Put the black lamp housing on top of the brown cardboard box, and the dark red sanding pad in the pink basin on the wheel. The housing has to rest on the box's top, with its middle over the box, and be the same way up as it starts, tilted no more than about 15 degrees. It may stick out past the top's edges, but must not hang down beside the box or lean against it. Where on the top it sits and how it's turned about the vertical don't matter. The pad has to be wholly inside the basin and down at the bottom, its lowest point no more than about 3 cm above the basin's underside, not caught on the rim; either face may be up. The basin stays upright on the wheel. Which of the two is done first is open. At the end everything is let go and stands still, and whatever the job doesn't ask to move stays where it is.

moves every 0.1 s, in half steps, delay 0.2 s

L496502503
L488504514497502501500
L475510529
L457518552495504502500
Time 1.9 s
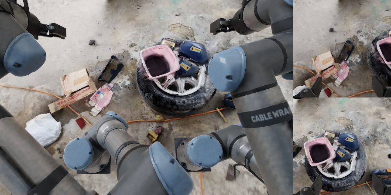C568 R568619357501587549600499499088 L416618353497588548600502501088

L440528574492506502500
L425544598489506503500
L413562623485508506500
L405584646483510506500
L402610668482512508500
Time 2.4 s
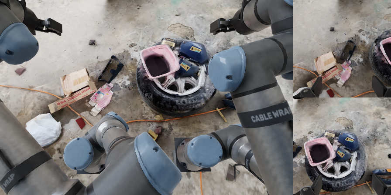C568 R568619357501587549600499499088 L408622363498590545600503498088

L405638687480514507500
L429616648484510507500
L437640659484512507500
L445668669483512509500
L451710690481514510500
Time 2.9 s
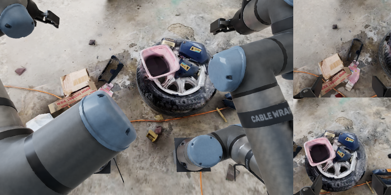C568 R568619357501587549600499499088 L394639387497593536599506492088

L466674652483512509500
L478706659483512511500
L493736661483514511500
L499694625486510508500
L512730630485512510500
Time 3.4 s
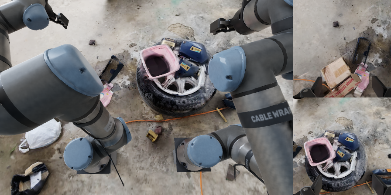C568 R568619357501587549600499499088 L388667412495596528598510485088

L528762627484514512500
L527714600487510511500
L540748598486512513500
L554772587486514513500
L546720565490510510500
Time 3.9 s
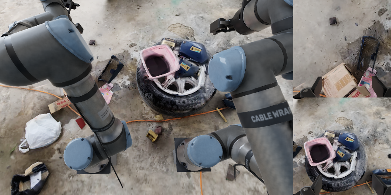C568 R568619357501587549600499499088 L390702430491597520596514478088

L559746558489512512500
L569760545488512514500
L556708531490510510500
L564724520490510510500
L569728508490512510500
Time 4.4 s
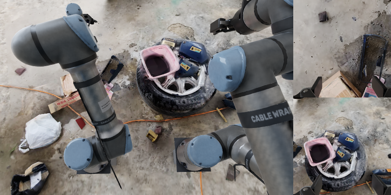C568 R568619357501587549600499499088 L398735439486598515594518471088

L574736498490512513500
L575730489491512511500
L568708481491510511500
L557670479492508510500
L543624480496506507500
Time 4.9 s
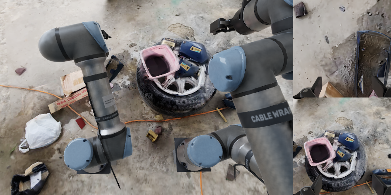C568 R568619357501587549600500499088 L409773440481598511591522464088

L528580486497504505500
L516546493
L509524496
L503512499
L503506499
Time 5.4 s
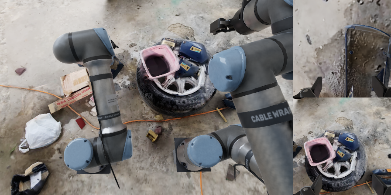C568 R568619357501587549600500499088 L414787438478597509589523461088

L500504500
hold
hold
hold
hold
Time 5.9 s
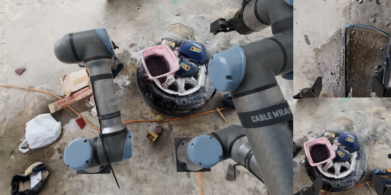C568 R568619357501587549600500499088 L414789438478597509589524461088

hold
L497510501500500500460
L496522503500500500460
L494534503500500500460
L491542504
L488544505500498500461
L488542505500498500476
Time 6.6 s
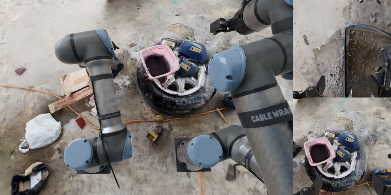C568 R568619357501587549600500499088 L414791438478597509589524461071

L489540503500498500490
L492530502500500500492
L492528502
L492526502
L492526502
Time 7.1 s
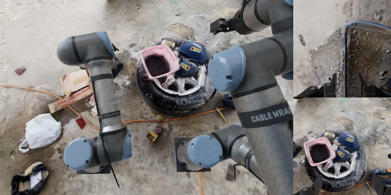C568 R568619357501587549600500499088 L413797439478597509589524462039

L492524502
L495524502
L495522502
L495520502
L495518502
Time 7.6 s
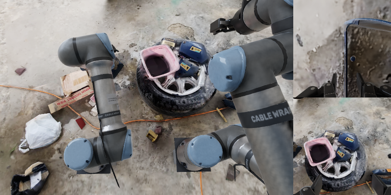C568 R568619357501587549600500499088 L412801439478597509589524461039

L495516502
L495514502
L496512500
L497512501
L497510501
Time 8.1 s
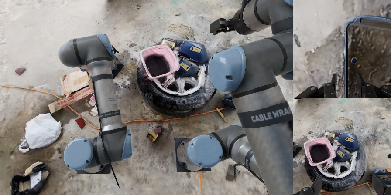C568 R568619357501587549600500499088 L411803439478597509589524461039

L497510501
L497510501
L497510501
L497508501
L497508501
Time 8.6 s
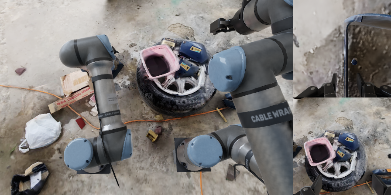C568 R568619357501587549600500499088 L411805439478597509589524461039

L497508501
L497508501
L497508501
L497508501
L497508501
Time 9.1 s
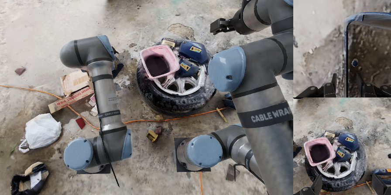C568 R568619357501587549600500499088 L411806440478597509589524461039

L497506501
L497504501
hold
hold
hold
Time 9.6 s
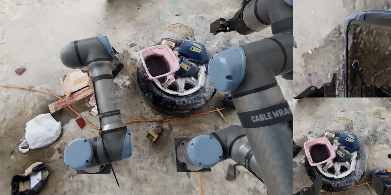C568 R568619357501587549600500499088 L410807440478597509589524461039

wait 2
L501500498500500500461
L501500498500500500461
L501500498500500500461
hold
L500500500500500500470
L500500500500500500485
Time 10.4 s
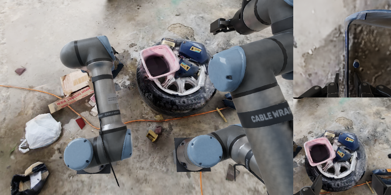C568 R568619357501587549600500499088 L410807440478597509589524461023

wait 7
L500488500
L500476500
L500464500
L500452504
L500448504
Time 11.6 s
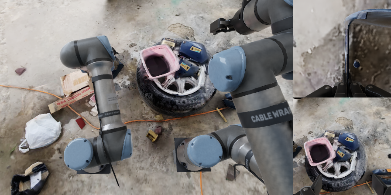C568 R568619357501587549600500499088 L410806439478597509589524461004

L500446504
L499446502
L499446502
L499446502
L499446502
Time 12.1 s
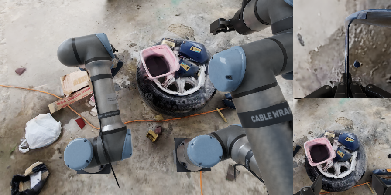C568 R568619357501587549600500499088 L410799439478597509589524461004

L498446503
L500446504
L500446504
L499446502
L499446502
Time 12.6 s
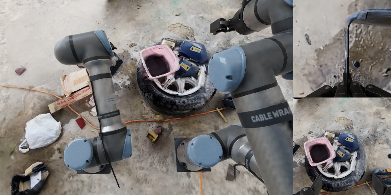C568 R568619357501587549600500499088 L410792439478597509589524461004

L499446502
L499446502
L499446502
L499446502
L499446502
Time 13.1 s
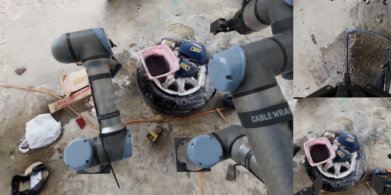C568 R568619357501587549600500499088 L410785439478597509589524461000

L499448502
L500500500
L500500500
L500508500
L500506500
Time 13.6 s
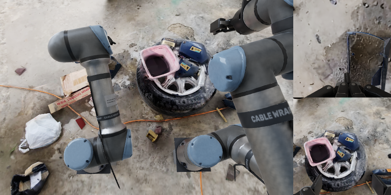C568 R568619357501587549600500499088 L410779439478597509589524461000

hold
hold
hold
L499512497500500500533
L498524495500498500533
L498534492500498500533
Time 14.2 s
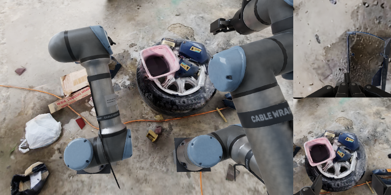C568 R568619357501587549600500499088 L410780439478597509589524461000

L499542490500496500533
L497546489500496500523
L497548489500496500509
L497542489
L495542493500496500506
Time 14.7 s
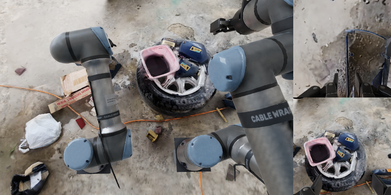C568 R568619357501587549600500499088 L410785438478597509590524462033

L493542496500498500506
L492544498500498500506
L489546499500498500506
L489546499
L490544501
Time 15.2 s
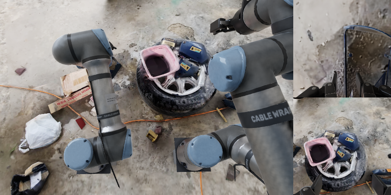C568 R568619357501587549600500499088 L410791437478597509590524464038

L490540501
L493530501
L493528501
L493526501
L495526502
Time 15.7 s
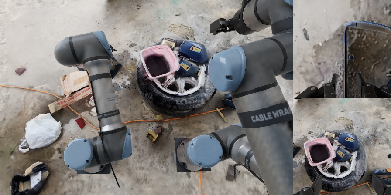C568 R568619357501587549600500499088 L408797437478597509590524464039

L495524502
L495524502
L495522502
L495520502
L495518502
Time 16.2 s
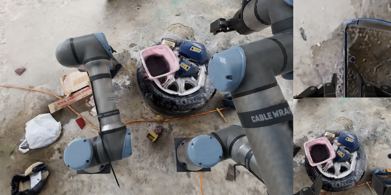C568 R568619357501587549600500499088 L407802437478597509590524464039

L495516502
L495514502
L496512500
L497512501
L497510501
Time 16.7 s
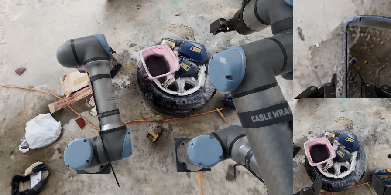C568 R568619357501587549600500499087 L407804438478597509590524464039

L497510501
L497508501
L497508501
L497508501
L497508501
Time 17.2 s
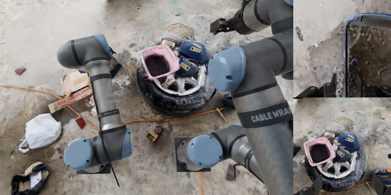C568 R568619357501587549600500499087 L406806438478597509590524464039

L497508501
L497508501
L497508501
L497508501
L497508501
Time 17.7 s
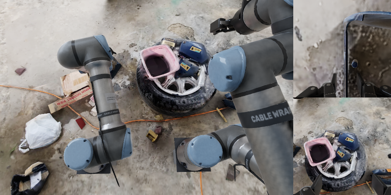C568 R568619357501587549600499499087 L406807438478597509590524464039

L498506499
L498504499
hold
hold
hold
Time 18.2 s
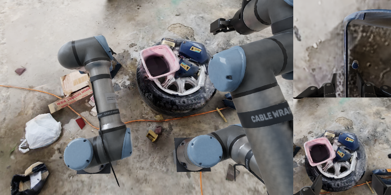C568 R568619357501587549600499499087 L406808438478597509590524464039

hold
L500500500500500500461
L500500500500500500461
L500500500500500500461
hold
L500500500500500500470
L500500500500500500485
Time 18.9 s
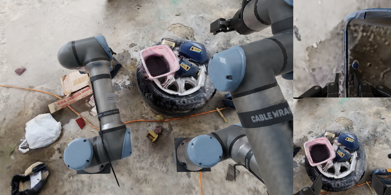C568 R568619357501587549600499499087 L406808438478597509590524464015

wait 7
L500488500
L500476500
L500464500
L501452503
L500446504
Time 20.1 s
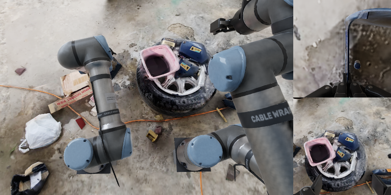C568 R568619357501587549600499499087 L406807437478597508590523464004

L500444504
L500446504
L500446504
L500446504
L498444503
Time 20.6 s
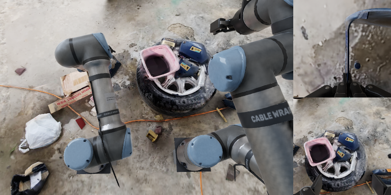C568 R568619357501587549600499499087 L406800438478597508590523464004

L498444503
L498444503
L498444503
L498446503
L499446502
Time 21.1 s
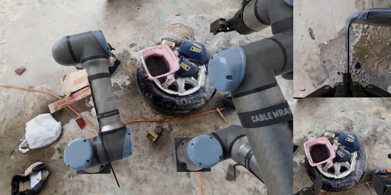C568 R568619357501587549600499499087 L406793438478597508590523464004

L499444502
L499444502
L500444504
L500444504
L500444504
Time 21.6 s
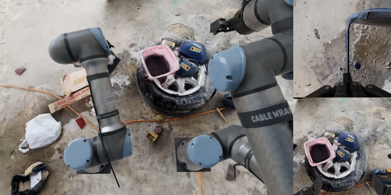C568 R568619357501587549600499499087 L406785438478597508590523464004

L498446503
L499446502
L499446502
L499444502
L499444502
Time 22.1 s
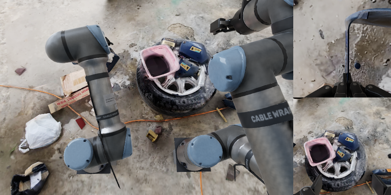C568 R568619357501587549600500499087 L406779438478597508590523464004

L498444503
L498444503
L498446503
L499456502
L499468502
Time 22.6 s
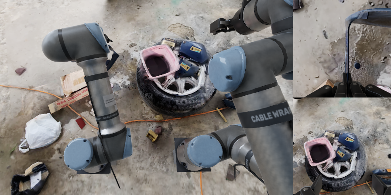C568 R568619357501587549600500499087 L406771438478597508590523464004

L499480502
L499486502
L498490503
L499494502
L499496502
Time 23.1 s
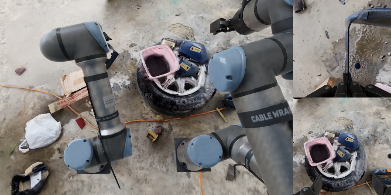C568 R568619357501587549600500499087 L406767438478597508590523464004

hold
hold
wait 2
L469500490500494500496
L390498455500478500496
L292494400500456500496
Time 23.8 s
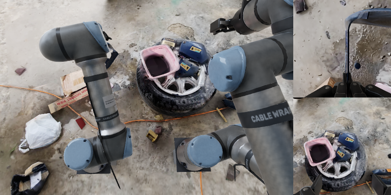C568 R568619357501587549600500499087 L405766438478597509590524464004

L307494406500458500496
L246490356500442500496
L305492385500456500496
L271490343500444500496
L328492377500458500496
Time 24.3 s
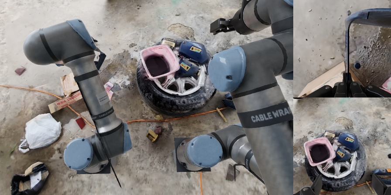C568 R568619357501587549600500499087 L381766426477597504595524481004

L318492353500452500496
L347492367500458500496
L388494397500468500496
L429496431500480500496
L461498462500488500496
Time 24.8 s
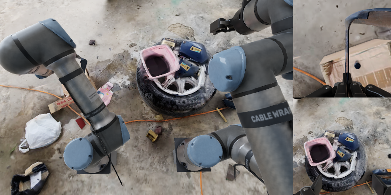C568 R568619357501587549600500499087 L352765406477597499597523505004

L481500480
L491500491
L496500495
hold
hold
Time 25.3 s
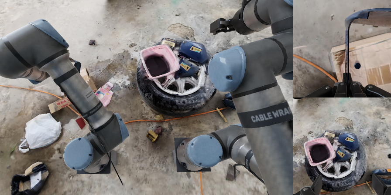C568 R568619357501587549600500499087 L346764399477597497597523512004

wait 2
L501512503
L501524503
L501534503
L502544501
L503546499
L503544499
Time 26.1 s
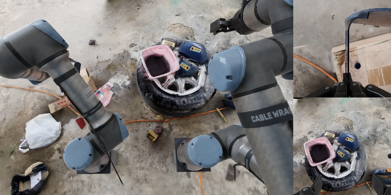C568 R568619357501587549600500499087 L345766399477597497596524512004

L503540499
L503536499
L502534501
L502532501
L502530501
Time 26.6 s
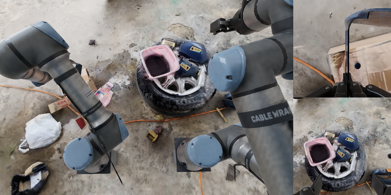C568 R568619357501587549600500499087 L345772399477597497596524512004

L503526499
L503524499
L503522499
L503522499
L503520499
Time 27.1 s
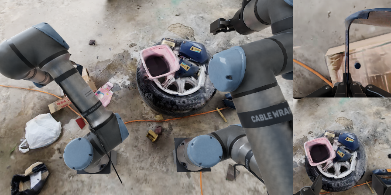C568 R568619357501587549600500499087 L345775399477597497596524512004

L503518499
L502518501
L502516501
L502516501
L503514499
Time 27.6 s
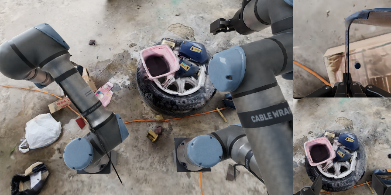C568 R568619357501587549600500499087 L345777399477597497596524512004

L503514499
L503514499
L503514499
L503514499
L503512499
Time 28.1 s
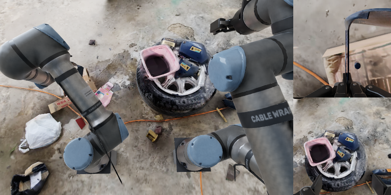C568 R568619357501587549600500499087 L345779399477597497596524512004

L503512499
L502512501
L502512501
L502510501
L503508499
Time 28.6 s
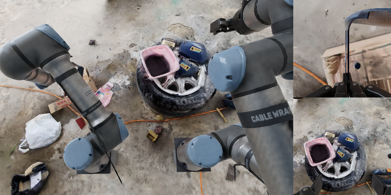C568 R568619357501587549600500499087 L345780399477597497596524512004

L503508499
L503506499
L503506499
L503504499
hold
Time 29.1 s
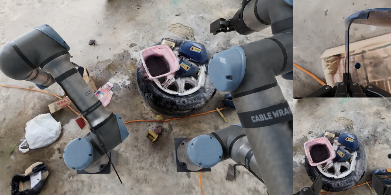C568 R568619357501587549600500499087 L346781399477597497596523512004

hold
hold
hold
L500498500500500500536
L500498500500500500536
L500498500500500500536
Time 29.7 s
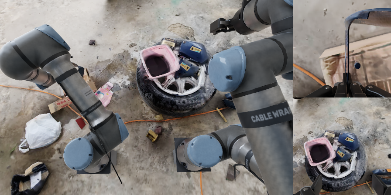C568 R568619357501587549600500499087 L346781399477597497596523512004

L500500500500500500536
L500500500500500500527
L500500500500500500513
L500498500
L500498500
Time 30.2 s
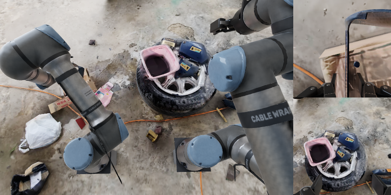C568 R568619357501587549600500499087 L346781399477597497596523512040

L499498502
L497498501
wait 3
L502488501
L504478500
L507466499
L512460500
L513456501
L513454501
L513454501
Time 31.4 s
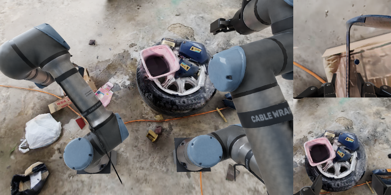C568 R568619357501587549600500499087 L346777399477597497596523512039

L512458500
L510458499500500500540
L507458499500500500540
L505456498500500500540
L505454498500500500540
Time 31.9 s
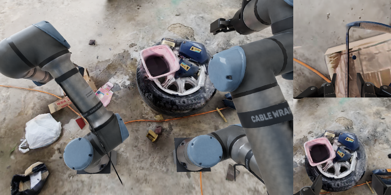C568 R568619357501587549600500499087 L348770400477597497596523512039

L504454497500500500539
L504452497500500500525
L504452497500500500510
L504458497500500500508
L503470499
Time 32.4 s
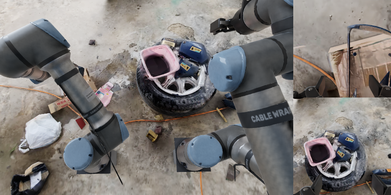C568 R568619357501587549600500499087 L348763400477597497596524512084

L503482499
L503490499
L503496499
hold
hold
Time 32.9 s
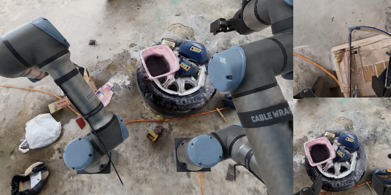C568 R568619357501587549600500499087 L348759400476597498596524512087

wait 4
L499502493498502499500
L496502470497506496500
L494504437495512493500
L491504397493518484500
L494504362493526480500
L501502329491532475500
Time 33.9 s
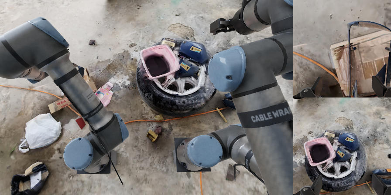C568 R568619357501587549600500499087 L348759395479598496597522509087

L515502305493538471500
L532498291497540469500
L547496288500542468500
L562494294504542468500
L575490308508540470500
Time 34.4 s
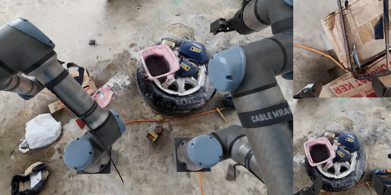C568 R568619357501587549600500499087 L350760367492600495599507490087

L581488330509538471500
L582488356511534476500
L573488385511528481500
L556490419510520487500
L537494450507514492500
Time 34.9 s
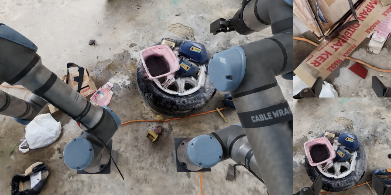C568 R568619357501587549600500499087 L360758342506600499596494472087

L520496472505508496500
L510498487
L504498493
hold
hold
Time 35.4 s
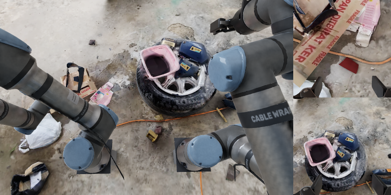C568 R568619357501587549600500499087 L366757334510599501593491465087

hold
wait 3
L498506499501502498500
L498522492503506495500
L495546481508514490500
L494576469512522486500
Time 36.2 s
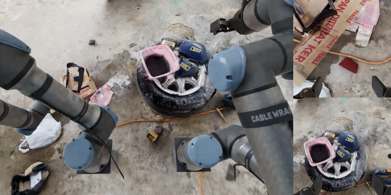C568 R568619357501587549600500499087 L366757334510599502593491464087

L497602457519528483500
L501620448527534481500
L507632442533538482500
L514636442537540482500
L523634442542540487500
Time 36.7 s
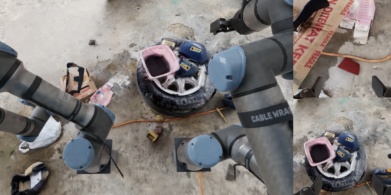C568 R568619357501587549600500499087 L365771328519598509586488451087

L531624449543538489500
L533608457541534493500
L532588467536528497500
L525564475526520498500
L518542485519512499500
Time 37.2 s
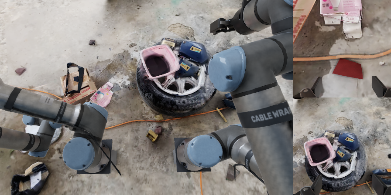C568 R568619357501587549600500499087 L368788321528593523575494435087

L511524492510506499500
L506514497505504498500
L505508498
L503504499
L503504499
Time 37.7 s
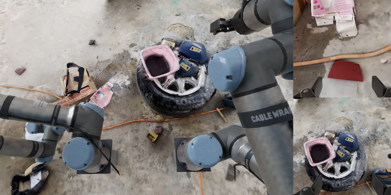C568 R568619357501587549600500499087 L370794319530591530571500429087

L503502499
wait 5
L503510504
L507522508
L510532510
L511538513
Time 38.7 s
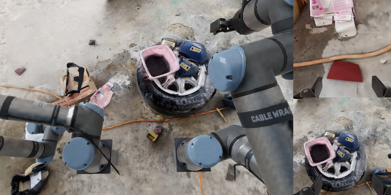C568 R568619357501587549600500499087 L371795319531590530570500429087

L513540514
L511538513
L511536513
L509534512
L508530511
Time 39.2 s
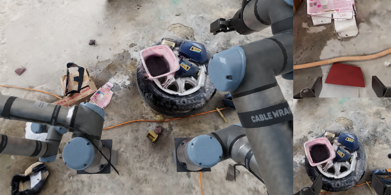C568 R568619357501587549600500499087 L372800320531590530570500429087

L509528509
L507524508
L507522508
L507520508
L505518507
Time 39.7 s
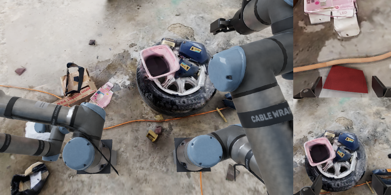C568 R568619357501587549600500499087 L373804322531590530570500429087

L505516507
L503514506
L504514505
L504512505
L504510505
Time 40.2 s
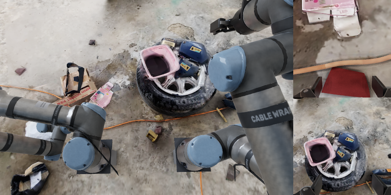C568 R568619357501587549600500499087 L374807323531590530570500429087

L503510504
L503508504
L503508504
L503508504
L503508504
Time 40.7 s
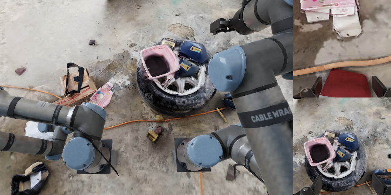C568 R568619357501587549600500499087 L375809323531590530570500429087

L503508504
L503508504
L501508503
L501508503
L501508503
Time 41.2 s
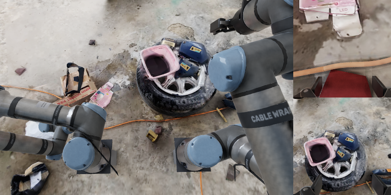C568 R568619357501587549600500499087 L375810324531590530570500429087

L501506503
L501504503
hold
hold
hold
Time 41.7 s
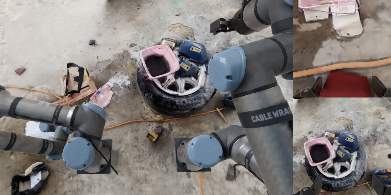C568 R568619357501587549600500499087 L376811324530590530570500429087

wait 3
L500500500500498500491
L500500500500498500491
L500500500500498500486
L500500500500500500486
L502500501500500500486
L503500499500500500489
L503500499500500500492
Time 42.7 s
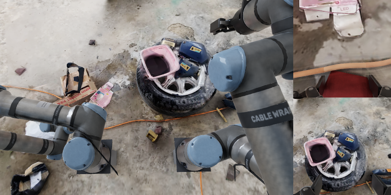C568 R568619357501587549600500499087 L375811324530591530571500429075

L500500500500500500494
L500500500500500500494
L500500500500500500494
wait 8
L496496495
L491492491
L490480490
L488468489
L488460489
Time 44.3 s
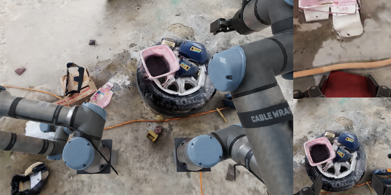C568 R568619357501587549600500499087 L376811323530590530571500429073

L490454490
L491452491
L491452491
L492460493
L494472494
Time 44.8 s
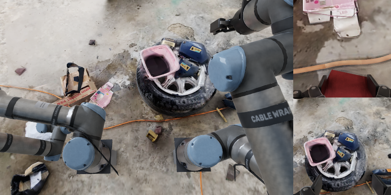C568 R568619357501587549600500499087 L374805322530590530571500429073

L495482497
L497490498
L497494498
hold
hold
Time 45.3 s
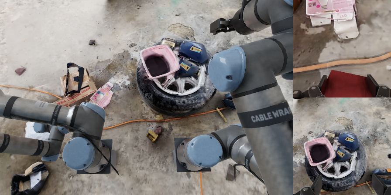C568 R568619357501587549600500499087 L374801321530590530571500429073

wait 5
L501494503
L499476506500506500490
L499448513500512500490
L502416522499520502490
L509380530499528502490
L519350536499534502490
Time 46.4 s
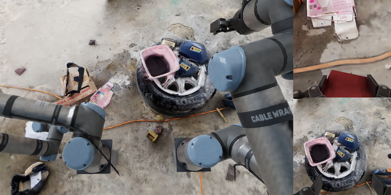C568 R568619357501587549600500499087 L373797322531591529569500427073

L538324539499540502490
L557308538499544502490
L580298533499548502490
L602298527499550502490
L618306518500548500490
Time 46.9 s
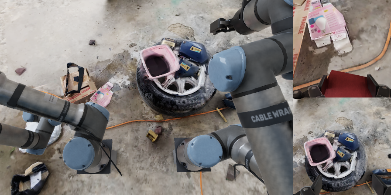C568 R568619357501587549600500499087 L377772328535591522553500415073

L627322506500546500490
L630344497500544500490
L622370490500538500490
L606398486500532500490
L580428487500524500490
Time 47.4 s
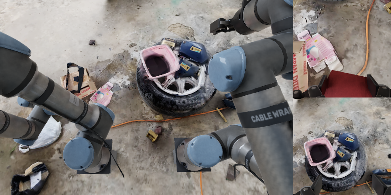C568 R568619357501587549600500499087 L395745329539591513531500405073

L553456491500516500490
L531476494498508499490
L518488496
L508494498
L504498500
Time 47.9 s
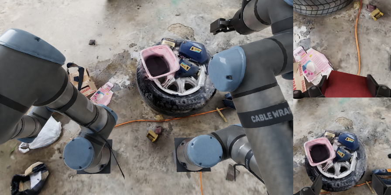C568 R568619357501587549600500499087 L404736328540591509522500402073

hold
hold
hold
hold
hold
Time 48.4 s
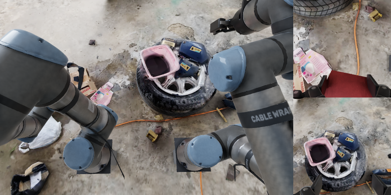C568 R568619357501587549600500499087 L405736328540591508522499402073

L498500503502502501490
L496498519502506501490
L492494544501514503490
L492490576499524502490
L497486613499532502490
L510484647499540502490
L530484684499548502490
L563484716499556502490
L603484743499562502490
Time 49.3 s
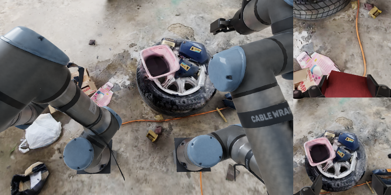C568 R568619357501587549600500499087 L404734343540592502506500400073

L595488692500548500490
L634490700502550501490
L676494706502554501490
L650496661502542501490
L698498670502548501490
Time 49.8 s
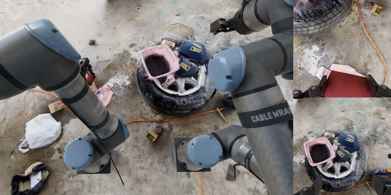C568 R568619357501587549600500499087 L416732372538592492481500402073

L744500666499552502500
L704500627499542502504
L748502622499546502505
L500500500500500500505
L500500500500500500505
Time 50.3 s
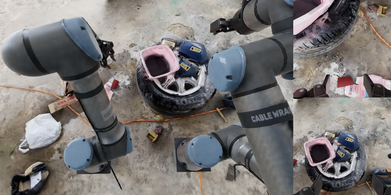C568 R568619357501587549600500499087 L446732398534592483457500410062

L459500479500492500500
L475498488
L489498496
L494498499
L497496498
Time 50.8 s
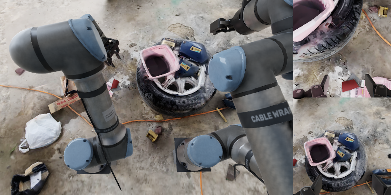C568 R568619357501587549600500499087 L449732400534592482455499411068

L498496499
hold
hold
hold
hold
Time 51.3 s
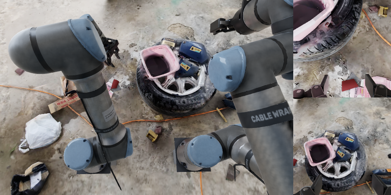C568 R568619357501587549600500499087 L449732400534592482455500411068

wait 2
L499506502500502500500
L495518504504510500500
L490538510509520500500
L483562518514532503500
L476588523520546504500
L470610525524558506500
L466628529527570508500
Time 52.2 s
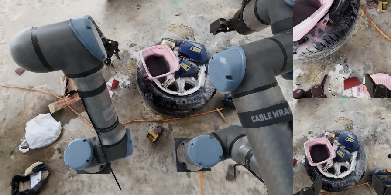C568 R568619357501587549600500499087 L447736401532593483447503415068

L462644527531578510500
L460654526533586511500
L458660522532592513500
L459664516531594515500
L460662510528594516500
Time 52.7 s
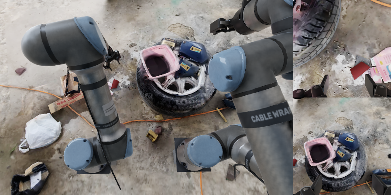C568 R568619357501587549600500499087 L441756406521597488418511443068

L463656505525594516500
L466648499523590517500
L468636496520584518500
L473620492515576518500
L476604489512566516500
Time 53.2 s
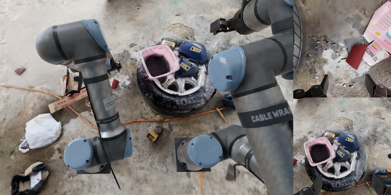C568 R568619357501587549600500499087 L435779407509599495401508490068

L481584489508554514500
L487562490506538510500
L493540492503524506500
L497524494503514504500
L500514496502508501500
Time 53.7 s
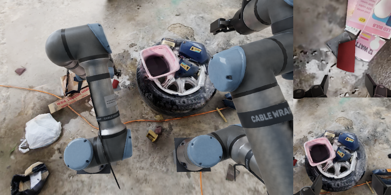C568 R568619357501587549600500499087 L432792406501600499402501518068

L502508497
L501506498
L501504498
hold
hold
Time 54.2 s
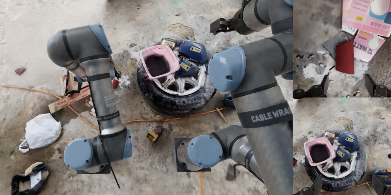C568 R568619357501587549600500499087 L432794406500600500403500523068

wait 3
L500512500500498500490
L499524502500498500490
L499534502500500500490
L500538504
L500540504
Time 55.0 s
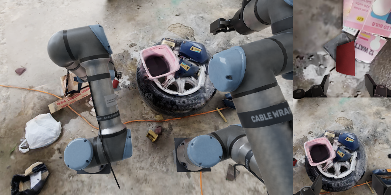C568 R568619357501587549600500499087 L432796405500600500403500522062

L500538504
L501536503
L501532503
L501528503
L501526503
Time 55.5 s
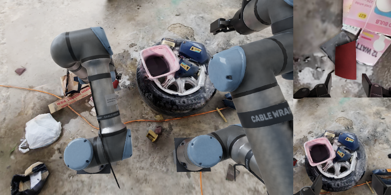C568 R568619357501587549600500499087 L432801406500600500403500522057

L501522503
L501522503
L501520503
L501518503
L499516502
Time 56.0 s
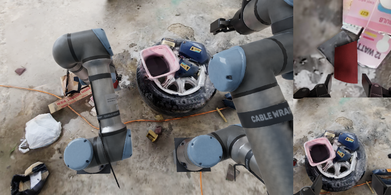C568 R568619357501587549600500499087 L432805406500600500403500522057

L499514502
L499512502
L501512503
L501510503
L501510503
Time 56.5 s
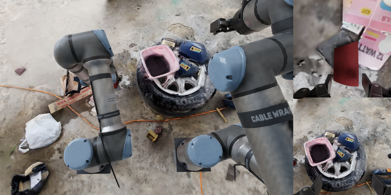C568 R568619357501587549600500499087 L432807406500600500403500522057

L501508503
L500508500
L500508500
L500508500
L501508503
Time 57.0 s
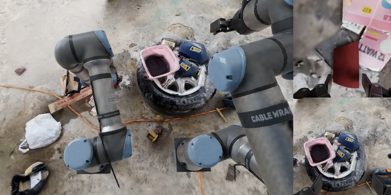C568 R568619357501587549600500499087 L432809406500600500403500522057

L501508503
L501508503
L501508503
L501506503
L501504503
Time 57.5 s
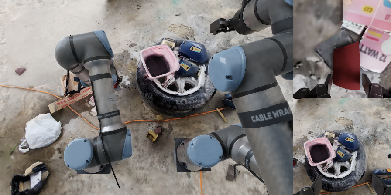C568 R568619357501587549600500499087 L432810406500600500403500522057

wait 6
L498500499
L498502499
L498502499499500502495
L498502499499500502495
L498500499499500502490
L501500498500500500490
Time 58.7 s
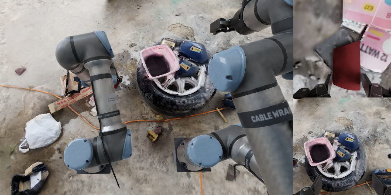C568 R568619357501587549600500499087 L432811406500600500403500523057

L501500498500498500487
L501500498500498500490
L501500498500500500487
L501500498500500500490
L499494497500500500492
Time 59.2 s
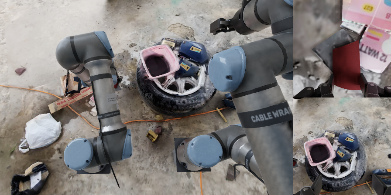C568 R568619357501587549600500499087 L432811406500600500403500522045

L500490496500500500494
L501490498500500500494
L500490500500500500494
L499492502
L498494503
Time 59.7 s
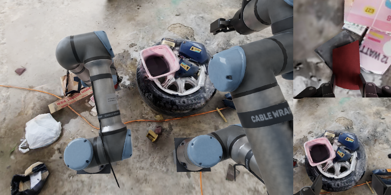C568 R568619357501587549600500499087 L433810405500600500403500522043

L500494504
L500494504
L500482504
L500472504
L499462502
L500458500
L501454498
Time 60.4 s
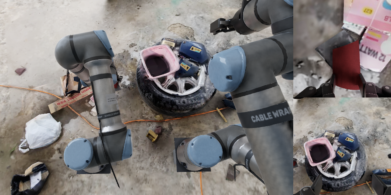C568 R568619357501587549600500499087 L433808406500600500403500522043

L501454498
L501466498
L501478498
L501488498
L500494500
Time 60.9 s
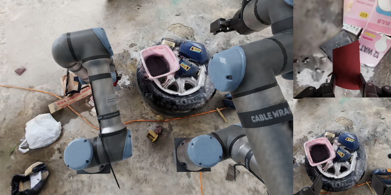C568 R568619357501587549600500499087 L433801406500600500403500522043

hold
hold
hold
hold
hold
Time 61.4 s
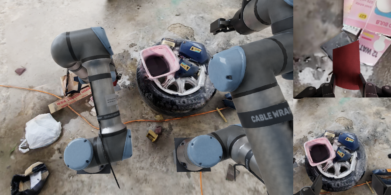C568 R568619357501587549600500499087 L433800406500600500403500522043

L508488507
L532444525500506500490
L566378546500512500490
L609300563500518500490
L598322554500516500490
L629272549500518500490
L599326532500514500490
L628280521500518500490
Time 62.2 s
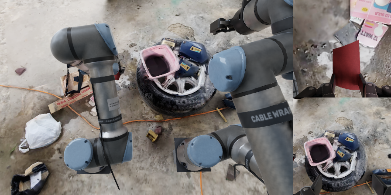C568 R568619357501587549600500499087 L444779413500600499404500529043

L649244503500520500490
L624288496500516500490
L632272480500518500490
L622288465500516500490
L603320463500514500490
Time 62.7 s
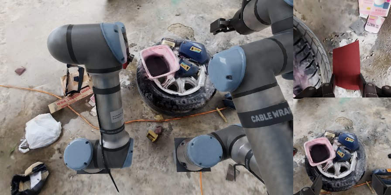C568 R568619357501587549600500499087 L463746415500600499407500538043

L574370470502510501490
L546420480502506501490
L523456488
L510478494
L504490497
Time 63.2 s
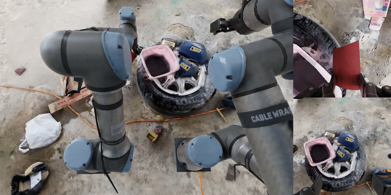C568 R568619357501587549600500499087 L476725411500600500410500543043

L501496498
hold
hold
L497504501
L497504501
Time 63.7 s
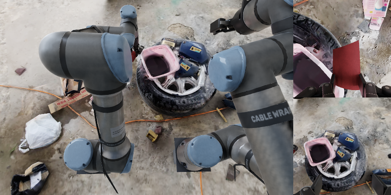C568 R568619357501587549600500499087 L476724410499600500410499543043

hold
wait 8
L554514514499508497490
L671548533499526497490
L792586539500544500490
L766580531500540500490
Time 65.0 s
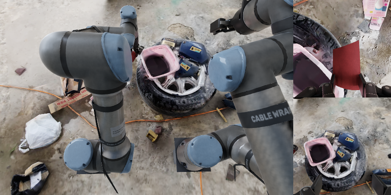C568 R568619357501587549600500499087 L478725411500600500410500544043

L708564517500532500490
L682558503500528500490
L620540498500518500490
L584528497500512500490
L549516498500506500490
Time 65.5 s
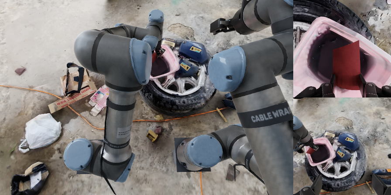C568 R568619357501587549600500499087 L514736415500600500420500560043

L526508498
L513502498
L507500499
hold
hold
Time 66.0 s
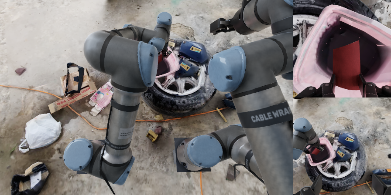C568 R568619357501587549600500499087 L520738415500600500422500563043

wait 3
L497512501
L497524501
L497536501
L497544501
L498548499
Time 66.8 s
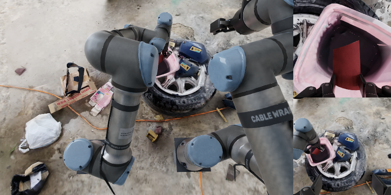C568 R568619357501587549600500499087 L520739415500600500422500563043

L498550499
L498552499
L498550499
L498540499
L498538499
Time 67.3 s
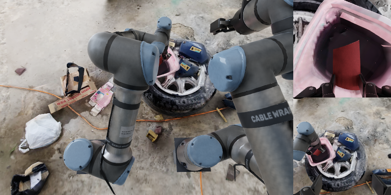C568 R568619357501587549600500499087 L520745415500600500422500563043

L498534499
L498534499
L498534499
L498532499
L498530499
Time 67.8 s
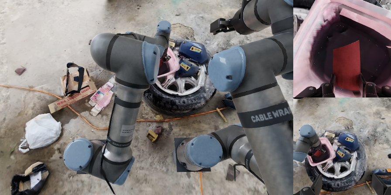C568 R568619357501587549600499499087 L520751415500600500422500563043

L500528500
L500526500
L499522502
L499520502
L499518502
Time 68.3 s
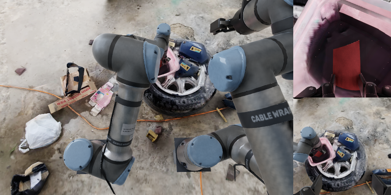C568 R568619357501587549600499499087 L520756414500600500422500563043

L499516502
L499514502
L499512502
L499512502
L499510502
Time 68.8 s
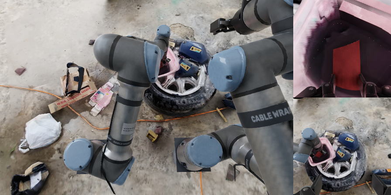C568 R568619357501587549600499499087 L520758414500600500422500563043

L499510502
L499510502
L499510502
L499508502
L499508502
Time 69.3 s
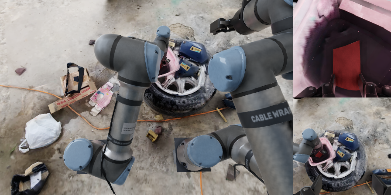C568 R568619357501587549600499499087 L520759415500600500422500563043

L499508502
L499508502
L499508502
L499508502
L499506502
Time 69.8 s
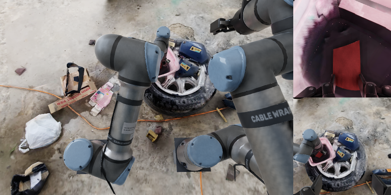C568 R568619357501587549600499499087 L520761415500600500422500563043

L499506502
hold
hold
hold
hold
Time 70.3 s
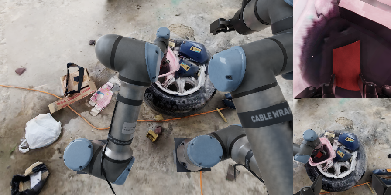C568 R568619357501587549600499499087 L520762415500600500422500563043

hold
L500500500500500500515
L500500500500500500515
L500500500500500500515
L500500500500500500515
L500500500500500500512
hold
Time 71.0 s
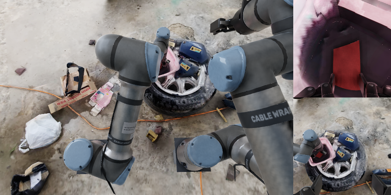C568 R568619357501587549600499499087 L520762415500600500422500563058

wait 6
L500488500
L500476500
L500464500
L500452500
L500448500
L500446500
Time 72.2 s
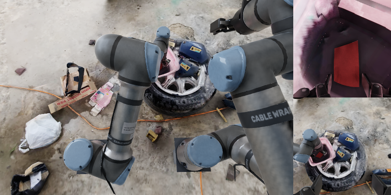C568 R568619357501587549600499499087 L520760415500600500422500563058

L500446500
L500446500
L500456500
L500456500500500500530
L498454499500500500530
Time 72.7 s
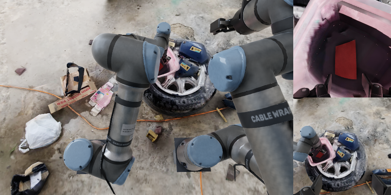C568 R568619357501587549600499499087 L520753415500600500422500563058

L500452500500500500530
L500448500500500500530
L500446500500500500520
L500446500500500500506
L500444500
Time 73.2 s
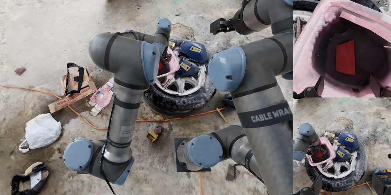C568 R568619357501587549600499499087 L520746415500600499422500563088

L500444500
L500454500
L502466501
L501478503
L501486503
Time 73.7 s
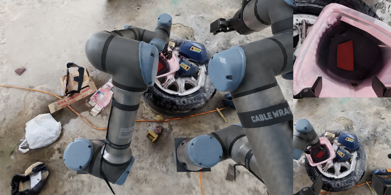C568 R568619357501587549600499499087 L520739414500600499422500563087

L501490503
L500492500
L500494500
hold
hold
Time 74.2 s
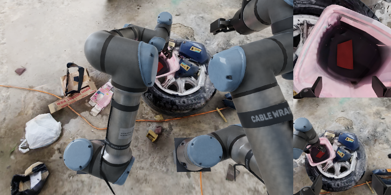C568 R568619357501587549600499499087 L520737415500600499422500563087

hold
hold
hold
hold
hold
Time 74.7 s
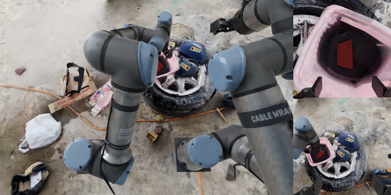C568 R568619357501587549600499499087 L520737415500600499422500563087

hold
hold
hold
hold
hold
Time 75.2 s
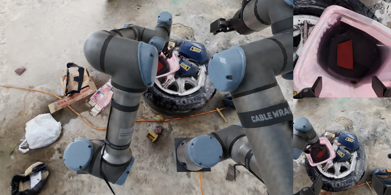C568 R568619357501587549600499499087 L520737415500600499422500563087

hold
hold
hold
hold
hold
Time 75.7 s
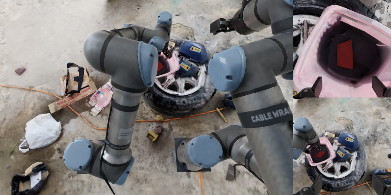C568 R568619357501587549600499499087 L520737415500600499422500563087

done
